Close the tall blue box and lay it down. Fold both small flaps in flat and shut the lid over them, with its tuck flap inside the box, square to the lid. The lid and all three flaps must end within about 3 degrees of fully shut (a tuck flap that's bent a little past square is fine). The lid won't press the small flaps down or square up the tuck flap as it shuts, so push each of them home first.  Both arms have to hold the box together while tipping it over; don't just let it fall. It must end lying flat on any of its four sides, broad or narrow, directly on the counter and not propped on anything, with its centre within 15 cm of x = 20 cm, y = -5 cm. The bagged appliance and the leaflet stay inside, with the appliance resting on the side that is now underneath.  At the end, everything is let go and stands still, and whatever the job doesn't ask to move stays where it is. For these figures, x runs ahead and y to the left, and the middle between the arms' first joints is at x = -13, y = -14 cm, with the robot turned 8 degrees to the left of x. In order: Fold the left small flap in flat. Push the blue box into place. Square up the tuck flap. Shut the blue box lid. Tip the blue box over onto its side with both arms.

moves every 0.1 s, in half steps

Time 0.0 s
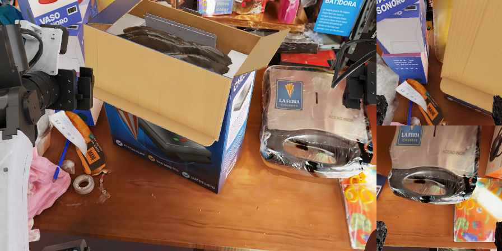C550 R580619367503588548600502490094 L446616380509553584599501488094

R480478500508502501500 L511488509498504496500
R458456499518504501500 L521478516497510490500
R442434497526508502500 L532464524497514486500
R455432494528510502500 L531464518499512486500
R459424491533514505500 L539458515499514484500
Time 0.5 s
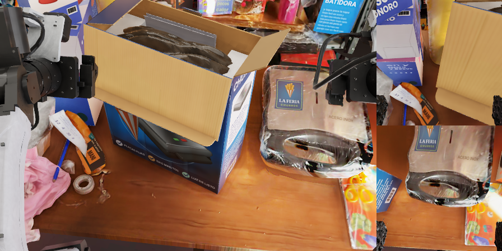C550 R571614366501584554600505492094 L448615385514556582599497485094

R457424491533514509500 L543456513499516484500
R443420492535512513500 L548446518499518482500
R457428495531512512500 L539460513499516484500
R461426487531514518500 L539464515497516482500
R458424481532514522500 L543460517496518480500
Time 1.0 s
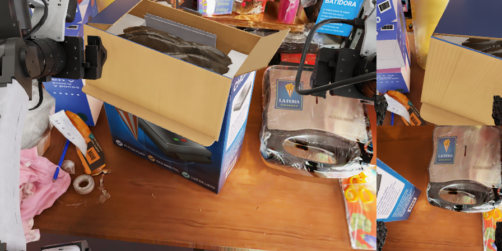C550 R561606364497578563599512490094 L453609389522556580597491479094

R446418476534510525500 L550448524496520480500
R442412473535510531500 L556446528496522478500
R444412472535512537500 L562448529494524476500
R456424481531514534500 L556458522494522476500
R452450506523514532500 L556462520492520477500
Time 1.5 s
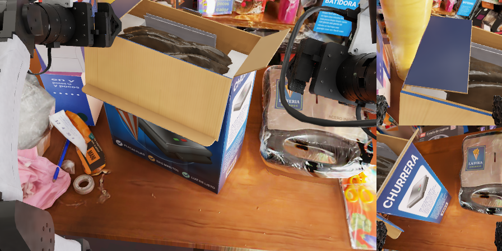C550 R546596358483566573595530495094 L461600397537555575593479469094

R448468530518514529500 L556464518490520477500
R443482545514514527500 L556460520492522479500
R446492552512514523500 L551468516492520479500
R452492550512514519500 L547476510490518481500
R458492549511512517500 L543480505493516483500
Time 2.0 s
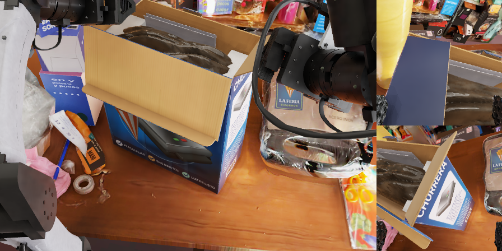C550 R535595362477561576591542494094 L467595403548554569588470463094

R465492541511512515500 L538480503495514486500
R473492536511510513500 L532484499495514488500
R478484528513510511500 L530484500495512488500
R482484526511508509500 L526486498495512490500
R482488526509508507500 L526488498495510490500
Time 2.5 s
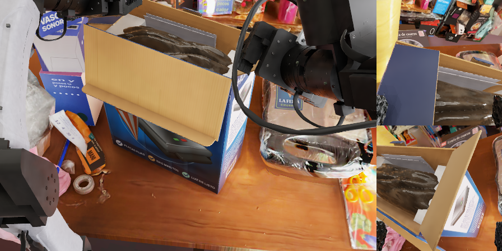C550 R529596367476558578588546493094 L470593405553553566585465460094

R488492521508506505500 L524488494497510492500
R495488512506504506500 L516488495500506494500
R502484504506504506500 L508486495502504496500
R504480498506502506500 L504486498504502498500
R504480498506502506500 L504486498
R504480498506502506500 L504486498
R504480498506502506500 L504486498
R504480498506502506500 L506486498
R504480498506502506500 L506486498
R502480498506502506500 L504486498
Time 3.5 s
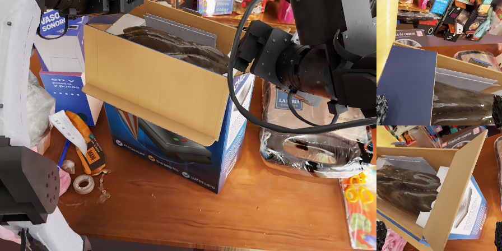C550 R528597368476558578588547493094 L471593405554553566584465460094

R502482498506500506500 L504486498
R502484500506500504500 L504486498
R500486502506500504500 L506486498
R498488502 L506486498
R496490504 L504486498
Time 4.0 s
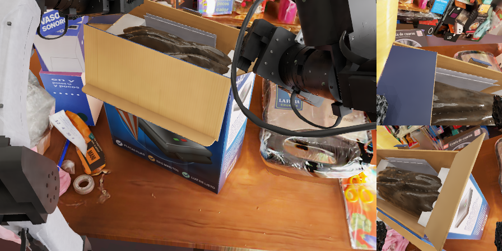C550 R529595367475556579587548493094 L471593405554553566584465460094

R496490504 L504486498
R496492502 L504486498
R496492502 L504486498
R498492502 L504486498
R498492504 L506486498
R498492504 L506486498
R498492502 L504486498
R496492502 L504488498
R496492502 L504488498
R498492502 L504490498
R498492504 L504490498
R498492504 L506490498
R496492502 L506490498
R496492502 L504490498
R474484520502502500500 L525498488506500500500
R451476536500504498500 L544508478508500499500
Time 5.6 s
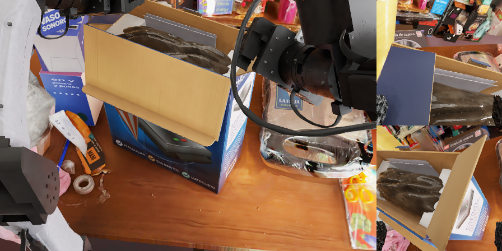C550 R527593368474555579587549494094 L473594405554553565584464459094

R455478536 L542508479508498499500
R453488538496506494500 L521512488510496499500
R453498538493506492500 L500520504510494499500
R462486525498506496500 L497524508508494501500
R456496530500506498500 L499510508508496501500
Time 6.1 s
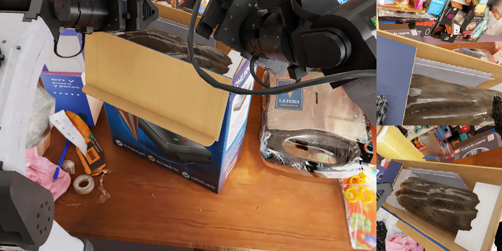C550 R515588375473554580586550495094 L477598402555550567583465457094

R453506534500506498500 L498508506
R451506536 L498510504
R453526534 L492500503494502498500
R460540529 L488490503490508495500
R472546520504504500500 L477474512489512489500
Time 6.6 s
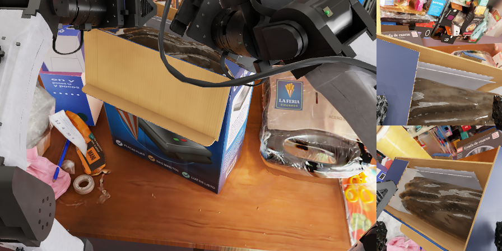C550 R507592380474555579587549494094 L476596404556550567583464458094

R479552516504504502500 L467464517491516485500
R491528509506504504500 L462478521490522481500
R496496504511504507500 L462492523490526479500
R517474491504494506500 L466510523490528477500
R534460477500484504500 L470516520492528475500
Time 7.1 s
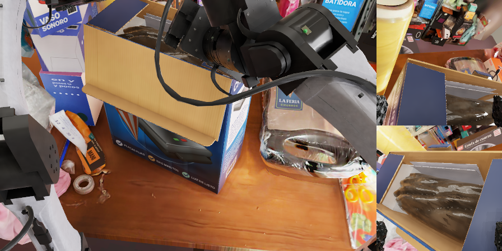C550 R505596381473554580586551494094 L464592413564546562576454454094

R536460471500480502500 L487512509494524478500
R555462466506474504500 L494514506500522480500
R565476461510468505500 L503518508503522482500
R562492467510468505500 L503522510503520484500
R542518475517460507500 L505536508504520480500
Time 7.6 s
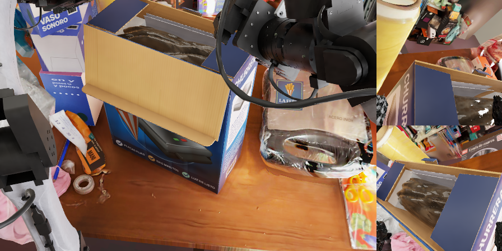C550 R521590376464548580582557503094 L461595415574539555567447448094

R521542482521448510500 L512546501504520478500
R503544492517454507500 L514534495505518482500
R476538504519460507500 L525508484511514487500
R453534516523462508500 L532492477515512491500
R457554519519468507500 L538504473509510493500
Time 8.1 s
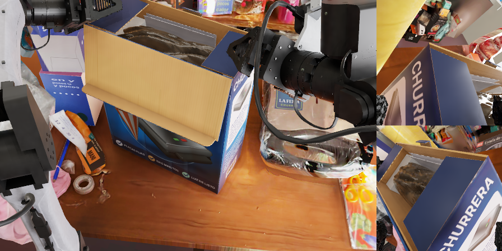C550 R524604375449543574578560519094 L463606416579534550560440447094

R469532514514476505500 L525500482506506496500
R481498510514482503500 L515494489504506496500
R476472520516488503500 L519488490504502498500
R470476530516492501500 L529486490504502500500
R466478531514492501500 L535486483
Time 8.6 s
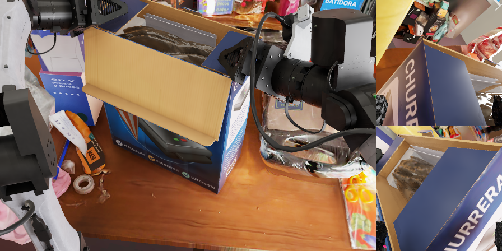C550 R522607377444540572575561524094 L465606416580533550559440446094

R468474527512494503500 L534484479502504498500
R469452516521490506500 L546482468499512492500
R469432512529488510500 L555482460495518486500
R471406514539488511500 L553486458493520485500
R471378516551488514500 L555486456493522485500
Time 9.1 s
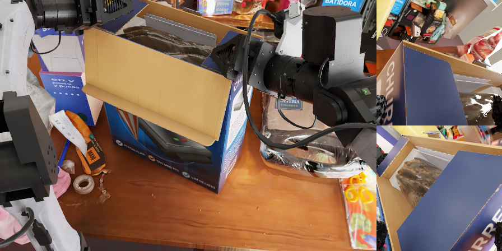C550 R519607379442539572575561527094 L468604414581532549557440445094

R469370516553486516500 L541490463493518487500
R476370522557478512500 L537490463493516489500
R482368529559470509500 L535488465491516491500
R481374538559458507500 L543486456489518489500
R473386538557448506500 L550484450485522487500
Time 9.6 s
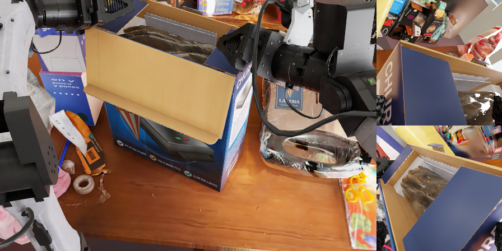C550 R522603384439535571573561532094 L469604413581533549558440445094

R469414537546444502500 L549486454485522489500
R469432535540440499500 L549488458485522489500
R467438535536436501500 L549492462485522489500
R462444533534434501500 L549496466485522489500
R456448528530430504500 L548496468487522489500
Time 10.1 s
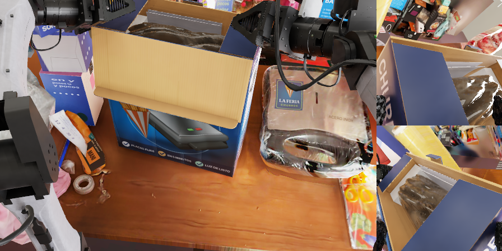C550 R527601396431534564569558544094 L469603413579537549560440447094

R452452522529428506500 L548498468487520491500
R445454516525428510500 L546498470487520491500
R439458511523428512500 L546498470487518493500
R432456505521434516500 L546494470491514491500
R428454500522440518500 L546490470495510490500
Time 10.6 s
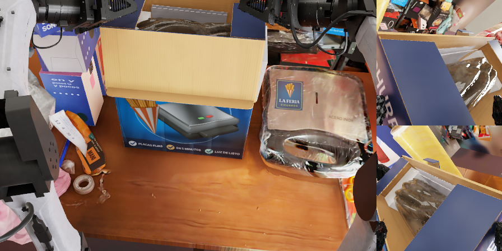C550 R531600410423534554563555555094 L470604413578540549562441448094

R423454490520444523500 L546488470497508490500
R419452486518448523500 L544488470497506490500
R420464474512450523500 L544488470497510490500
R421474466504454522500 L544488470497514488500
R431490465498460520500 L538492475497512490500
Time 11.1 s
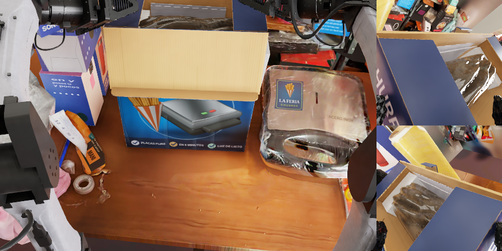C550 R531600414422533553562555557094 L470604413575540552565441451094

R439504471491466517500 L531494482498510494500
R448518478485470515500 L525498486500508496500
R459532483479476514500 L517500491500506500500
R471536492479484512500 L504506498500498504500
R482540497481488508500 L492510505500494506500
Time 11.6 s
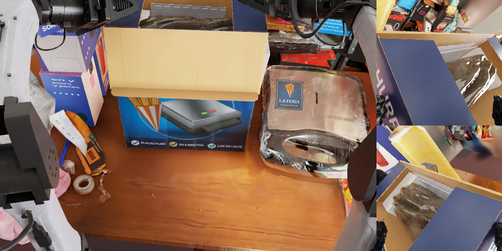C550 R531600415422533553562555556094 L470604413575540553565442452094

R490542503480492506500 L487510507501490508500
R496542500480492506500 L484510497498494506500
R500542496480490506500 L483508487
R503532492484490505500 L486508481496500500500
R501526488486490505500 L486508475
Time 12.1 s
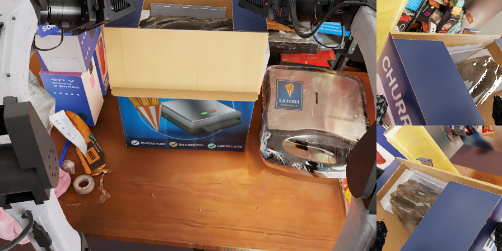C550 R531603415421535551561558554094 L468605414573542555568443453094

R505524488488490505500 L489508469
R509522489490490503500 L493506464496504498500
R511522491492490503500 L495504462496506496500
R505520492492490503500 L499500466498506496500
R500518494492490505500 L506498469498506496500
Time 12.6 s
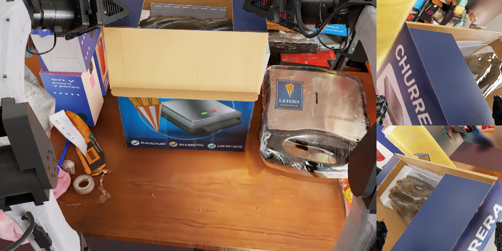C550 R533604414421537550561559553094 L465606412571543555569443455094

R496516494492490505500 L510498473498506496500
R496516496492492505500 L510496473498506496500
R498516496492492505500 L510496475498506496500
R498516496494492504500 L510496475500506496500
R498516496492492505500 L510496475500506498500
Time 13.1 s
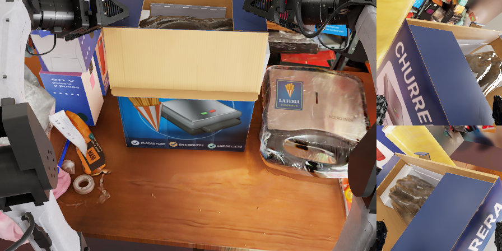C550 R533604413421537549561559554094 L465607412571544555569442456094

R498516496494492504500 L508496475500506498500
R498516496492492505500 L508494477500506498500
R498516496492492505500 L508494477500506496500
R498516496492492505500 L508494477500506496500
R498516496494492504500 L508494477500506496500
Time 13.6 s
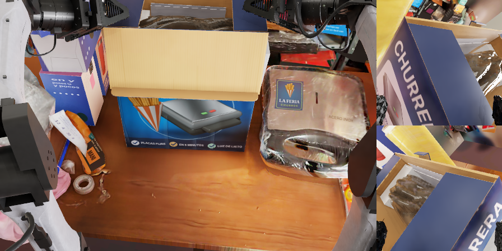C550 R533604413421537549561559553094 L465607412572544554569443456094

R498516496494492504500 L508494477500506496500
R498514498494492504500 L508494477500506496500
R498514498494494504500 L508494479500506496500
R498514498494494502500 L508494479500506496500
R498512498494494502500 L507496481
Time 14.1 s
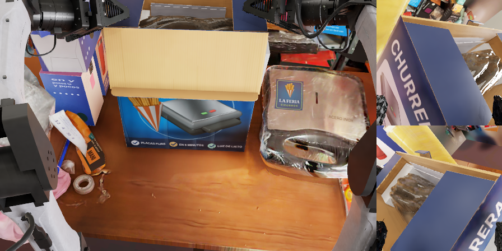C550 R533605413420536548560559554094 L465606411572543554568442455094

R498512498494494502500 L505496482
R498512500496496502500 L505496484
R500510498496496502500 L505496484
R498510498496496504500 L505496484
R498510498496496504500 L505496484
R498510498496496502500 L505496484
R498510498496496502500 L505496486
R498510498496496504500 L505496486
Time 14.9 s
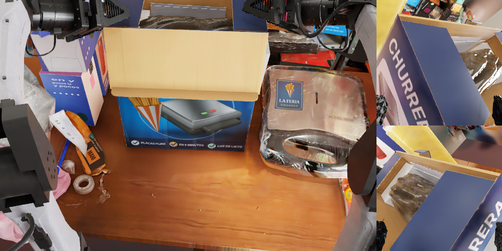C550 R533605413420537548560560554094 L465606411573543553567442454094

R498510498496496504500 L503498488
R500510498496496502500 L503500490
R498510498496496502500 L501500490
R498510498496496504500 L501500490
R500510498496496504500 L484494469508494505500
R498510498496496502500 L466486447519488511500
R500510498496496502500 L462480447523486512500
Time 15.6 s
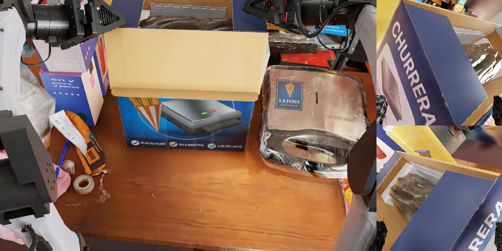C550 R533605413420537548560560554094 L463606405571543556569443456094

R498510498496496504500 L460474445531484518500
R498510498496496502500 L462486447532482522500
R498510498496496502500 L462502455526482520500
R500510498496496502500 L464516455528478524500
R498510498496496504500 L468530456532474528500
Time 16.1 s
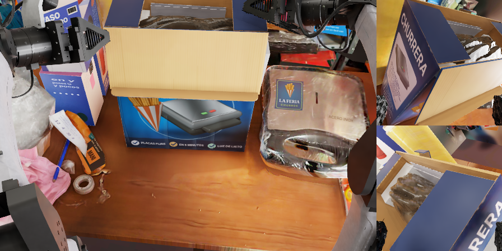C550 R533605413420537548560560554094 L457605391560539570579457456094

R498510498496496504500 L474530472526478522500
R498510498496496502500 L478532482528478524500
R500510498496496502500 L479542490532476526500
R500510498496496502500 L481554491526476522500
R500510498496496504500 L479550492530474522500
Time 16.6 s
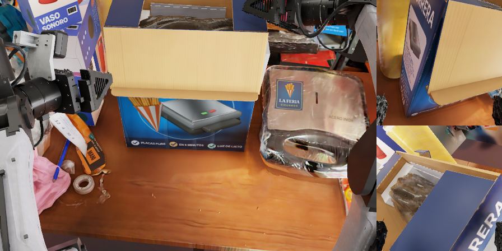C550 R533605413420537548560560554094 L456618381547535581588473460094

R498510498496496504500 L476544498538472521500
R498510498496496502500 L478544500533474517500
R498510498496496502500 L474544504535472515500
R500510498496496502500 L471536508539470517500
R498510498496496504500 L471532510535472513500
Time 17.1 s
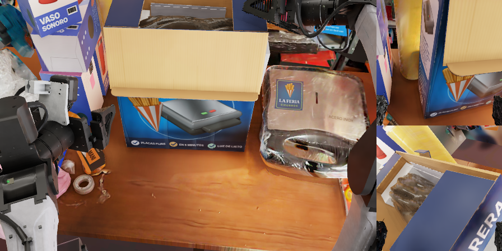C550 R533605413420537548560560554094 L455633377534525591594487468094

R498510498496496502500 L474534524535470511500
R498510498496496502500 L473528538541468511500
R500510498496496502500 L477520536533472507500
R498510498496496502500 L484490551533472507500
R498510498496496504500 L495456569535472507500
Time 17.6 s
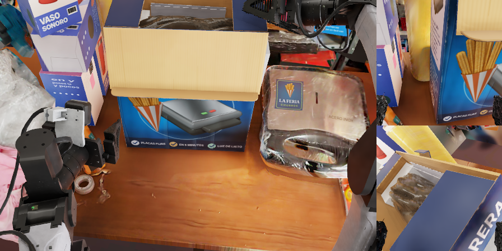C550 R533605413420537548560560554094 L456644382526516595597496475094

R500510498496496502500 L504444570526476504500
R498510498496496502500 L493434561520474500500
R521500480498494504500 L477398534524474500500
R541492461500494504500 L473362518532478497500
R543490458500494504500 L478382506526484498500
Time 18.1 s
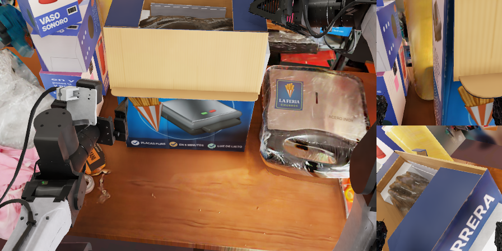C550 R537605413420537548560560553094 L458636390519509598598501481094

R548482444504492504500 L483420487516488497500
R545472430506490504500 L484448477506490496500
R535468433508490503500 L484450479508492495500
R530468423512492505500 L484444475508492495500
R521474416516492505500 L486440471508492495500
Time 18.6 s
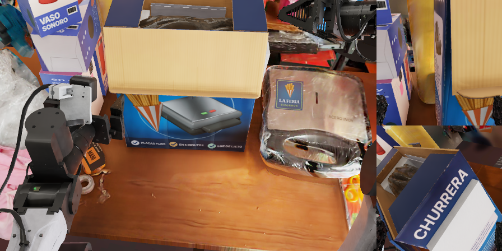C550 R548604406421535550561558554094 L457631385518508598598501482094

R509484407519494507500 L487434461508494495500
R501496406521496506500 L491440457506496496500
R483512413521496506500 L483464443502498498500
R476518422524496504500 L478482429498502500500
R480510447522496504500 L481496443
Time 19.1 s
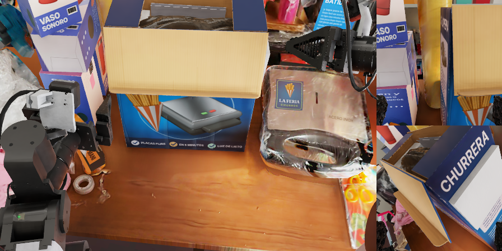C550 R549607389421531553561555557094 L454622375515502599599502485094

R482514453520498504500 L484488469494506500500
R483520459518498505500 L487482491490512501500
R482530455514498505500 L480474500492510501500
R483522459514498505500 L480466502496510500500
R485514467514496505500 L490468501500512500500
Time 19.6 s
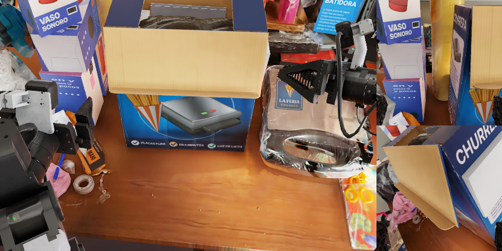C550 R545614380422526557561549562094 L446620372513507599599500487094

R486514473512496505500 L494464498504512502500
R488512477510496505500 L492464499504508504500
R488512479506496506500 L494466500504508504500
R488508479506496506500 L492466503504506504500
R488508481506496506500 L490470503504504504500
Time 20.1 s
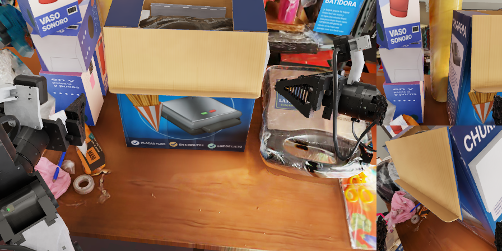C550 R544617376422523558562547563094 L444617371517507598599500483094

R490510481504496506500 L490470503504502504500
R491508489500496504500 L492474503506500504500
R494508494498496502500 L494478502506498504500
R494508496 L494480502506498504500
R494508496 L492480503506496504500
R494508496 L492480505506496504500
R496508496 L492480505506496504500
R496508496 L492480505506496504500
R496506496 L492482503506496504500
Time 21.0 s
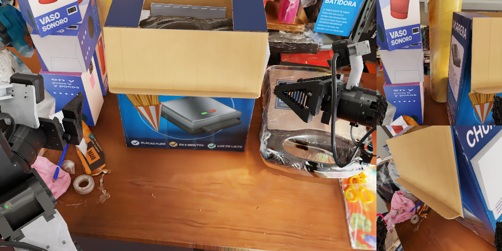C550 R544618376422523559562546564094 L443616371518507598598500482094

R494506496 L492482503506496504500
R494506496 L492484503504496504500
R496508496 L492486503504496504500
R496506496 L492486503
R496506496 L494486502
R496508496 L494486502
R496508496 L492486503
R496506496 L492486503504496502500
R494506496 L492486503504496502500
R496508496 L494486502
R496506496 L494486502
R496506496 L492488503
R494508496 L492486503
R494506496 L494486502
R496506496 L494488502
R496506496 L494488502
R496506496 L492488503
R496508496 L492488503
R496506496 L494488502
R479518520502490498500 L494488502
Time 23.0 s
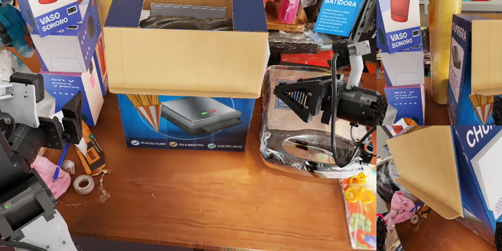C550 R544618376422523559561546564094 L443615371518506598598501482094

R463530541506482496500 L494488502
R458536555509480493500 L492488503
R448538548509484493500 L492488503
R439532537509488493500 L494488502
R446524522508492495500 L494490502
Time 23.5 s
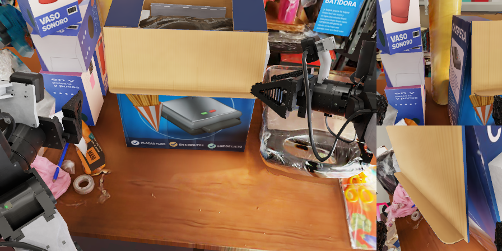C550 R533623383416523548554543573094 L443615371518505598598501482094

R443514513506498498500 L494490502
R438502505504502500500 L492490503
R448496500 L492490503
R464480479500506502500 L494490502
R481470457494512502500 L494490502
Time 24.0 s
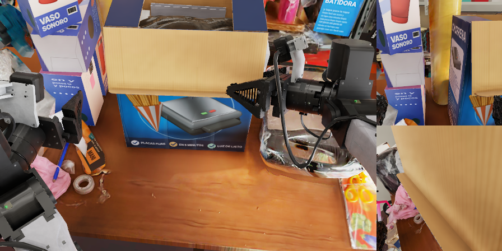C550 R524623382415524548553542574094 L443615371518505598598501482094

R483452437494510504500 L494490502
R490444429494510504500 L492490503
R498462444490510505500 L492490503
R498458454486512505500 L494490502
R495446460484516505500 L494490502
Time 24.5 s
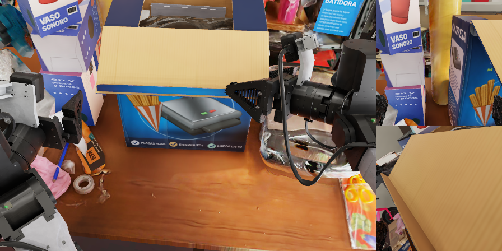C550 R522612372418522553557543570094 L443615371518505598598501482094

R495430458486518505500 L494490502
R496414470488514505500 L492490503
R497410486486510503500 L492490503
R500428500482508503500 L492490503
R499442512482504501500 L494490502
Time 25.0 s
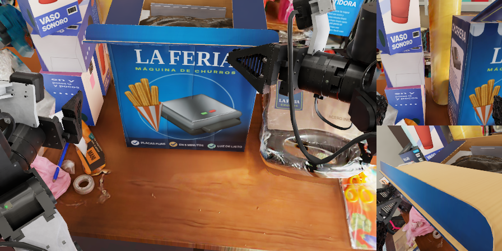C550 R522594369421521558560546565094 L443615371518505598598501482094

R501450518480500500500 L494490502
R502436524484498497500 L494492502
R501434532484496499500 L492490503
R501440536484494499500 L492490503
R501458536484492499500 L494492502
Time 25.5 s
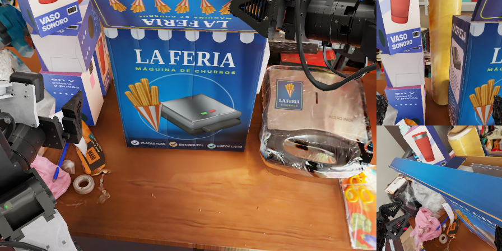C550 R521578378421525556560550562094 L443615371518505598598501482094

R500472546482492497500 L494492502
R500482554482494497500 L494490502
R500490552484494497500 L492490503
R503508558482496497500 L492490503
R505520564480496498500 L494492502
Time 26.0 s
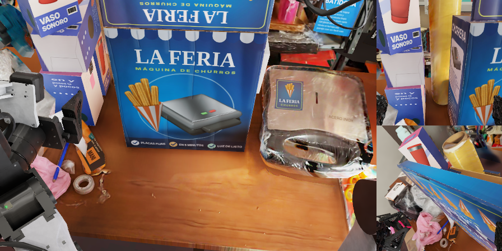C550 R522571391421529554560554559094 L443615371518505598598501482094

R504522556482496497500 L494490502
R505544558482496497500 L499486508494504498500
R504562556480494498500 L505482514486510495500
R504564556482494497500 L509482517479516492500
R505568562486492499500 L514490519473520490500
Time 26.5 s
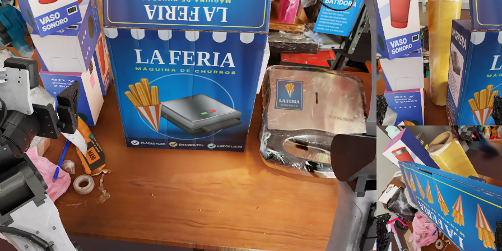C550 R523577404421534551560557556094 L443611373521509597598499479094

R505576562488492499500 L520498519469524488500
R504574556488492499500 L521498516469524488500
R505562542498492500500 L524496518467528485500
R506552530504492500500 L526496520462530481500
R509550513508494499500 L526492522460534479500
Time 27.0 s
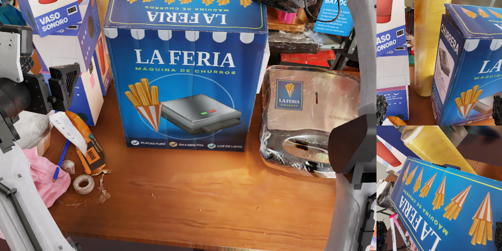C550 R524593413420540545560563549094 L444606379535524590594487467094

R510526495518494501500 L528494522460536475500
R505500484522496500500 L534494521460538473500
R503498492514496501500 L540494519462538471500
R514484501504496502500 L548492522461538467500
R526472502496496502500 L552490526461536467500
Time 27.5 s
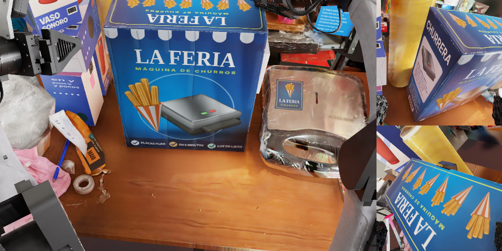C550 R526593412420537548560559554094 L446602388556537574582466455094

R552476494496496502500 L561498535461532469500
R569506479490496503500 L566508543462526473500
R568534469484494501500 L561512537464520479500
R538542475488492503500 L556510546471514484500
R506544479496488502500 L549512556475508490500
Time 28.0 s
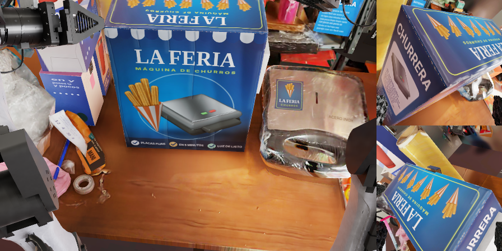C550 R539592411422538550562559552094 L457601399571541557570450448094

R489548483498488504500 L547518564477506492500
R489520485508492501500 L530514554486502495500
R481502485518494501500 L520514555490498497500
R477498486520494498500 L516512551494496498500
R473506486516494499500 L520510553
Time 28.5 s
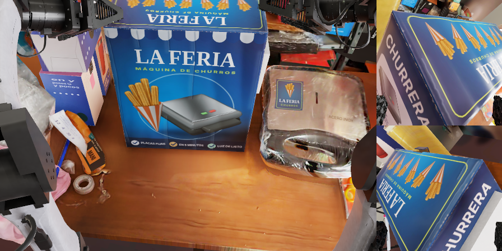C550 R538602409421539547561561550094 L464604408574543552567445450094

R473510494512496499500 L518512551
R480514498508498499500 L514512545
R484510497506500498500 L511510541
R486506497506502498500 L509508535
R486502495506502498500 L509508531
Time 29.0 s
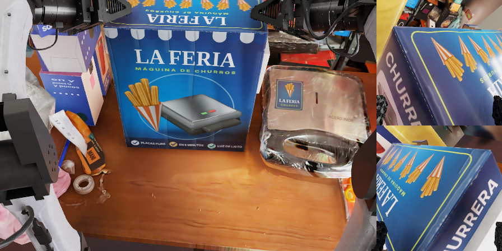C550 R536606409421539547561560552094 L466605413574543553567445451094

R487498493506502500500 L506506526
R493494492504500502500 L505506514498500496500
R496494494 L504506504496502496500
R497496492502498502500 L504506498496502496500
R497496492 L504508498496504496500
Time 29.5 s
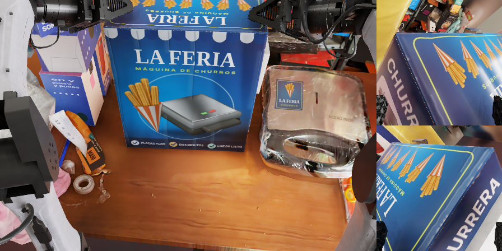C550 R535607409421539548561559552094 L467605415573542553567445451094

R495496492 L506508498496504496500
R493496492 L506508498496504496500
R493496492 L506508498496504496500
R495496492 L504508498496502496500
R495496492 L506508498496504496500
R495496492 L506508498496504496500
R493496492 L504508498496502496500
R493496492 L504508498496502496500
R495496492 L504508498496502496500
R495496492 L504508498496502496500
R495496492 L504508498496504496500
R495496492 L504508498496502496500
R495496492 L504508498496502496500
R495496492 L504510500
R495496492 L502508500
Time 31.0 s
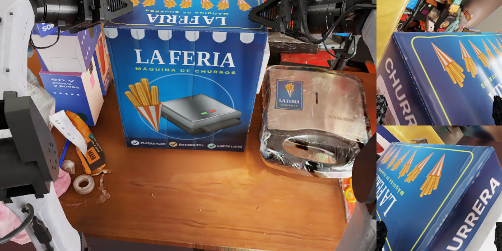C550 R535607409421539548561559552094 L467605414574542552567444451094

R495494492 L502508500
R496492494 L502506500
R496492494 L502508500
R498494496 L502508500
R498496496 L502508500
R498496496 L502508500
R498496496 L502506500
R498496498 L502506500
R496496496 L502506500
R482498503 L513506507
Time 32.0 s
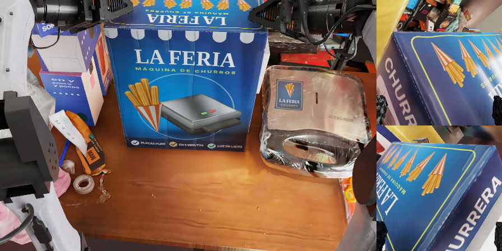C550 R535607409421539548561559553094 L467605414574542552566444451094

R471500510502502500500 L521504514498500500500
R464498507500500500500 L527504510
R468498503500498500500 L529506508500502500500
R471490494500494504500 L528504498498506496500
R465486487501488508500 L539496487497512492500
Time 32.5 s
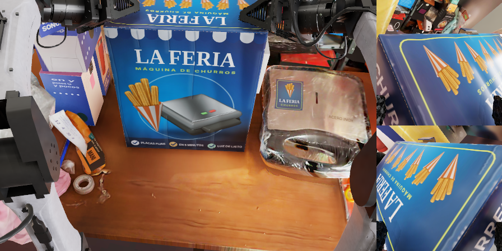C550 R531607409420538546560560553094 L470605415575541551565443451094

R452484476499482512500 L552490474495518486500
R439480463497476516500 L565486461493524483500
R437476443495474514500 L562484443486522481500
R438474423493474513500 L560480425482522479500
R437474395491474511500 L552478400474516478500
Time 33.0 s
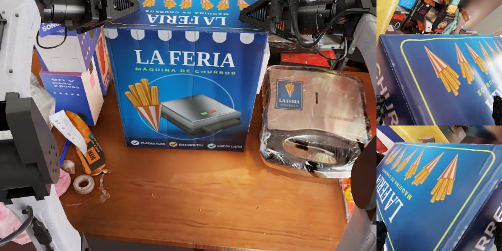C550 R531606408421538547560560553094 L470605414575541552565442451094

R440474370489474507500 L545476378466510475500
R440476356484474505500 L543474362460502471500
R444480352484474503500 L541476358456496471500
R446484372486474503500 L540482376460498473500
R448490374488474503500 L539488381458496471500
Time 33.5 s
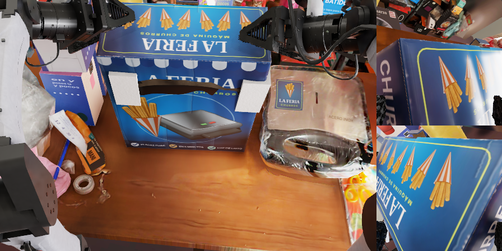C550 R529604390423545546564559550094 L469602399571544555567434467094

R450494376490474501500 L537494381458496471500
R453496387492474503500 L538494393462498471500
R453500383490476501500 L535498387462494471500
R455504383492476501500 L533504385461492469500
R456504397492476501500 L534502397466494471500
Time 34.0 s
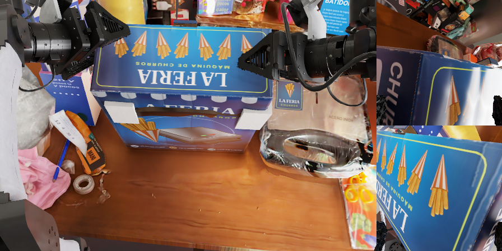C550 R528606375426551544568555549094 L468602386566547559566427483094

R457508393492476501500 L532508395464490471500
R458512397494476502500 L530514395463488469500
R459510409496476504500 L533512405468492470500
R458514405496476504500 L532518401468490470500
R457516409498476506500 L532522401467488468500
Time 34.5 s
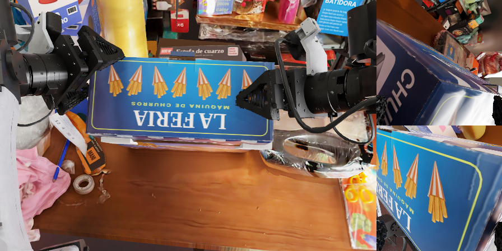C550 R527611358430558542571551548094 L466606372558552563563423506094

R458510421499476508500 L535518411471492468500
R457514419499474510500 L537526407467490466500
R456514421501472512500 L539530409467490466500
R457508435503472514500 L540522421471494468500
R457508437505468514500 L546528420469498468500
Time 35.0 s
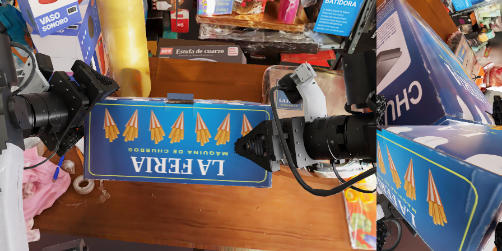C550 R526618344432562539572547550094 L465613360548558566558423525095

R457504439509462515500 L550528420469504468500
R458508445515460515500 L552532422472504470500
R460512449517460513500 L550538424470506470500
R459508463517462515500 L553532434474508470500
R456500475519462517500 L554528442475510468500
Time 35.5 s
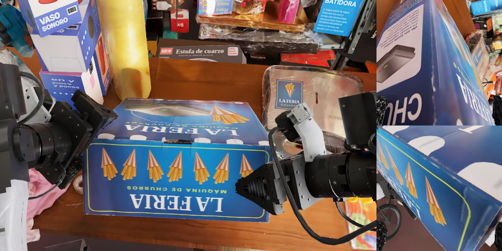C550 R526627331431564533569546556094 L464622351540567562556428542095

R457490489520464519500 L555518458483512467500
R454482498522464522500 L556506469489514467500
R454472508524464524500 L557494483497516466500
R453466512526466528500 L556486494501516466500
R451458516528466530500 L556476500507516465500
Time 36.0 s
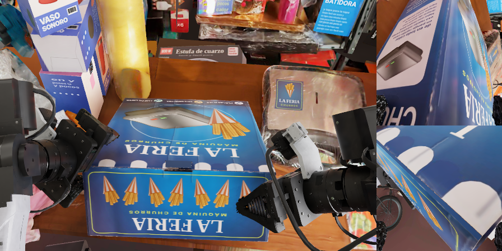C550 R527633328431567528568547556094 L464630347538573557554433551095

R449456516531464532500 L555470508511518467500
R447452516533464532500 L557468510513518467500
R447450516533462534500 L557466512515518467500
R447448518535464535500 L557466512517518467500
R445444520537464535500 L559462511517520465500
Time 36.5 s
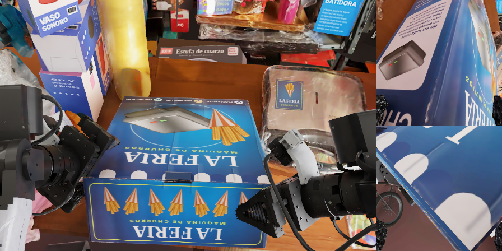C550 R527637327431568525567548557094 L464634347536576554553436555095

R445444520539464537500 L559462513519522464500
R446442522541464537500 L559460513523524462500
R446440524543464539500 L563460511525526462500
R446438528543464539500 L565456511527528460500
R448436530545466541500 L569454509527530460500
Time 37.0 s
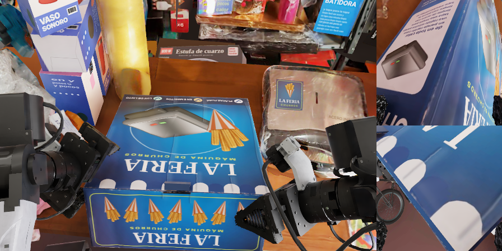C550 R526641327430567522565549558094 L463639347536577553552436556095

R446436530547464540500 L573452508527532458500
R446436528547464540500 L573452506527532458500
R446434526547464540500 L575450506527532456500
R446432526545464541500 L575448508527532456500
R448432526545464541500 L575448506527532456500
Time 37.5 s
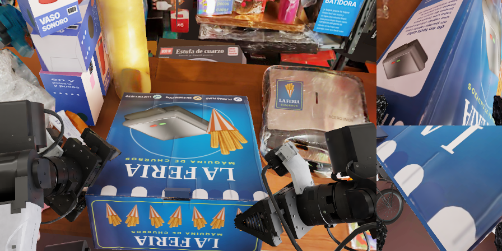C550 R527645328429567523564548560094 L463642347537576553553436556095

R448432526545464541500 L575448506527532456500
R446434524546464543500 L575450508527532456500
R446434524544464543500 L575450508527532456500
R446434524544464543500 L575450508527532456500
R446432522544464543500 L575448506527532456500
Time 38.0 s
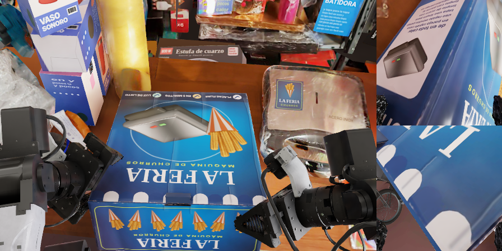C550 R527649329428566523564548560094 L463646348538576553553435555095

R446432522544462543500 L573448506527530456500
R446434522542462543500 L573448506526530454500
R446434522542462545500 L575448506526532454500
R446436522542462545500 L575450506524532454500
R446436522540464545500 L575450506525532456500
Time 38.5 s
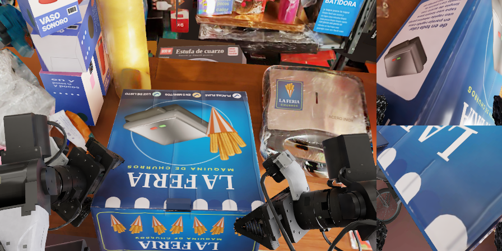C550 R527653330428565522562548562094 L464650348540575552553435554095

R446436522540464545500 L575450506527532456500
R446438522538464545500 L575450506526532454500
R446438522538464545500 L575450506526532454500
R446440522538464547500 L573450506524530454500
R448440522538464547500 L575450504526530454500
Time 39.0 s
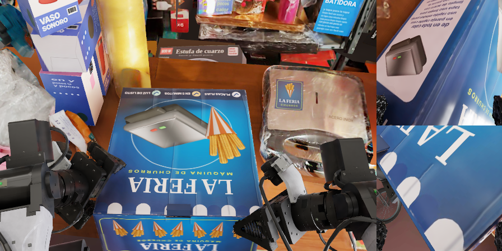C550 R527657331427565521562549562094 L464654349541575552553434554095

R448440522538464547500 L575450504526532454500
R447438520540464547500 L575450504526530454500
R447438520540464547500 L575450506524532454500
R449440520540466547500 L575450504524532454500
R447440520540466547500 L573450506524530454500
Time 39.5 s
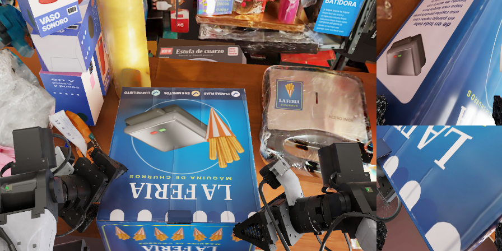C550 R528663332426564520560550563094 L464660350542575552553434553095

R447440520540466549500 L573450506524530452500
R449438520540466547500 L573450506524530452500
R449434520540466549500 L575448504526530452500
R449432520540468547500 L575446504526530454500
R459450517533472538500 L557456510525526466500
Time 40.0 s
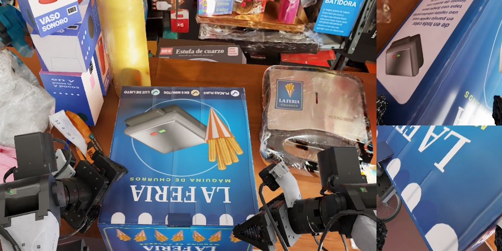C550 R528666334424562520558549565094 L464662351542573554553432551095

R467468515526478528500 L541466515522520476500
R467466513522478528500 L541466511520520474500
R474480506514482521500 L531476512517516483500
R480490500507486515500 L523484510513512487500
R484500497503488512500 L517490509511510491500
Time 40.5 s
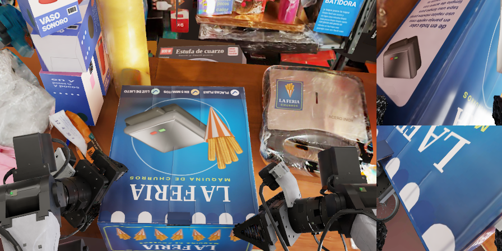C550 R528666335424562521557548567094 L464662352543572555554431548095

R486502497501490510500 L515492509509508493500
R489504491497492508500 L508498505506506494500
R493506487492492507500 L506500502502506496500
R497508482489492507500 L502504498498506496500
R500510480486494505500 L500508496494504496500
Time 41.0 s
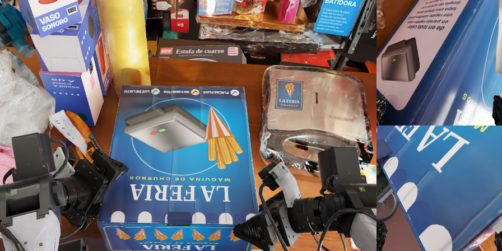C550 R528667335424561521556547568094 L463662353544571555553430547095

R502512474482494503500 L495512492492504499500
R506514469480496502500 L493514489490502501500
R504512470480498502500 L495512486492502503500
R502508472480498502500 L499510488494504502500
R498506474482496503500 L501506488496504502500
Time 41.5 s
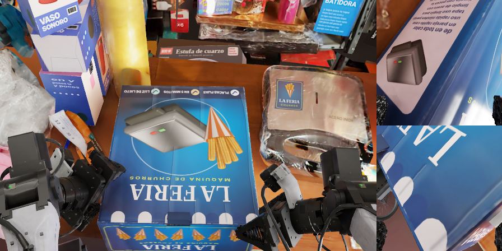C550 R529668334424562519556548568094 L462663353544572554553431549095

R498506476484498503500 L501506490
R498506478484498503500 L501506490
R498504478484498503500 L501506490
R498504478484498503500 L501506490
R498504478484498503500 L501506490
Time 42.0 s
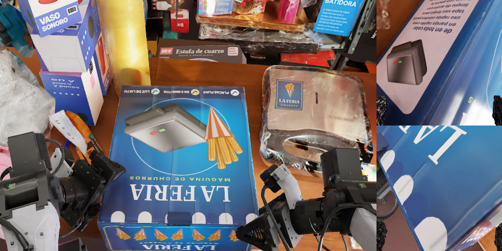C550 R529668334424562519556548568094 L462663352544572553554431549095

R498504478484498503500 L501506490
R496504478484498503500 L501506492
R496504478484498503500 L502504494
R496504478484498503500 L500502496
R498504478484498503500
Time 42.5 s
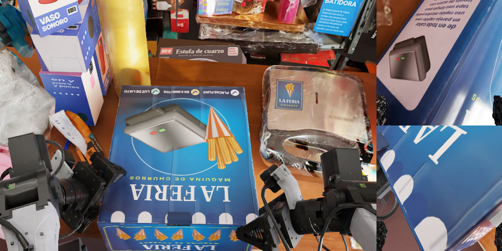C550 R529668334424562519556548568094 L463664351545573552554432549095

R496504478484498503500
R496504478484498503500
R496504478484498503500
R496504478484498503500
R496504478484498503500
R496504480484498503500
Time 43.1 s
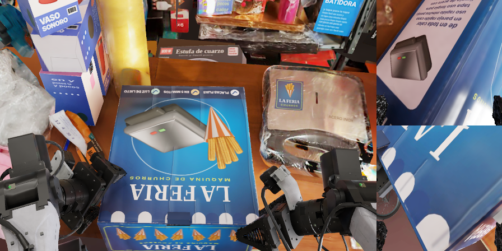C550 R529668333424562517555550566094 L463664351545573552554432550095

R499502484488498503500
R499500490494500502500
R500498494
R500496498
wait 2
R514456505498500502500 L489456509498500496500
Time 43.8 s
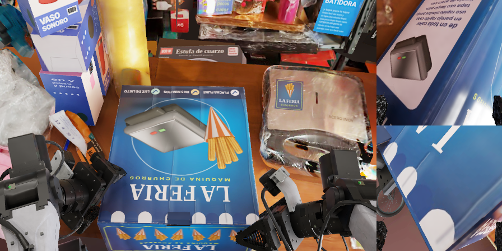C550 R529669332423562514555553565094 L463664351545573552554432550094

R531414514496500502500 L477414516498500494500
R532372522 L476372526
R523356514498494502500 L486358527504508496500
R505404490498492502500 L501408510504508500500
R496454478496494502500 L506460498500506502500
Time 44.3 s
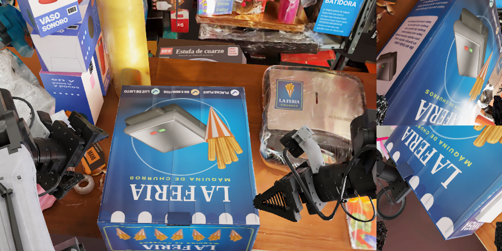C550 R535648338424562517556552565094 L457643358544573553553431550094

R494490472492494503500 L509496487
R497496482494496500500 L507500489
R497496488 L506498494
R497496492 L504496496
R497496492 L504496496
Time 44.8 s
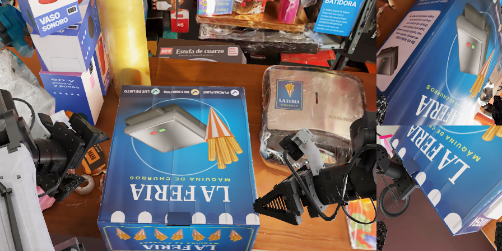C550 R534648336423562514555554564094 L457643356545573551552432552094

R497496492 L504496496
R500496494 L504496496
R500496494 L504496498
R499496492 L504496498
R497496492
R498496494
R498496494
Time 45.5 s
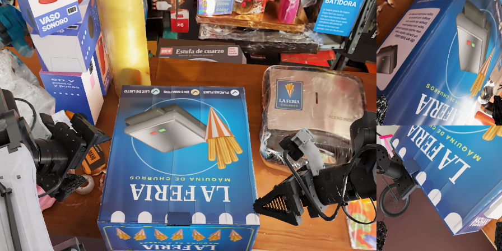C550 R534648336423562514555554564094 L458643356545573551553432551094

R500496494
R500496494
R500496494
R498496494
R498496494
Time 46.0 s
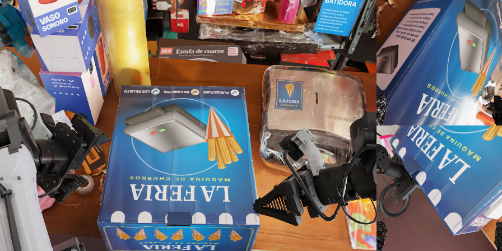C550 R534648336423562514555554564094 L458643356545574551554433551094

R498496494
R500496494
R500496494
R500496494
R498496494
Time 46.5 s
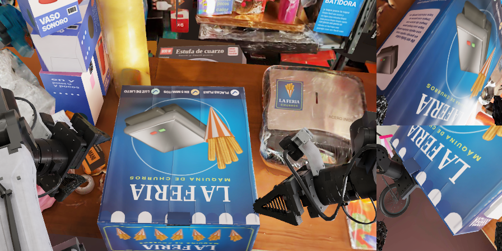C550 R534648336423562514555554564094 L458643356545574551553433551094

R498496494
R498496494
R500496494
R500496494
R500496494
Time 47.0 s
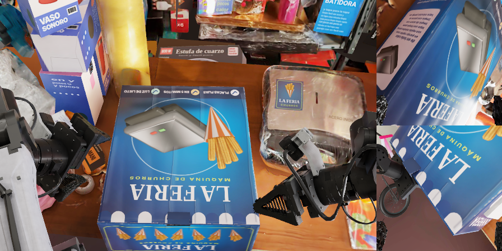C550 R534648336423562514555554564094 L458643356545574551553433551094

R498496494
R498496494
R498496494
R500496494
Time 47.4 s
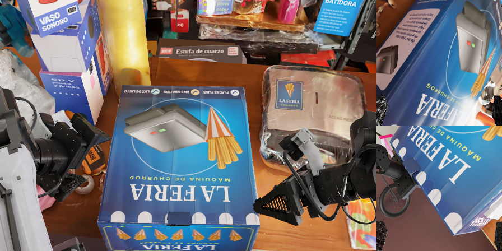C550 R534648336423562514555554564094 L458643356545574551553433551094

R500496494
R500496494
R498496494
R498496494
R498496494
R500496494
R500496494
done
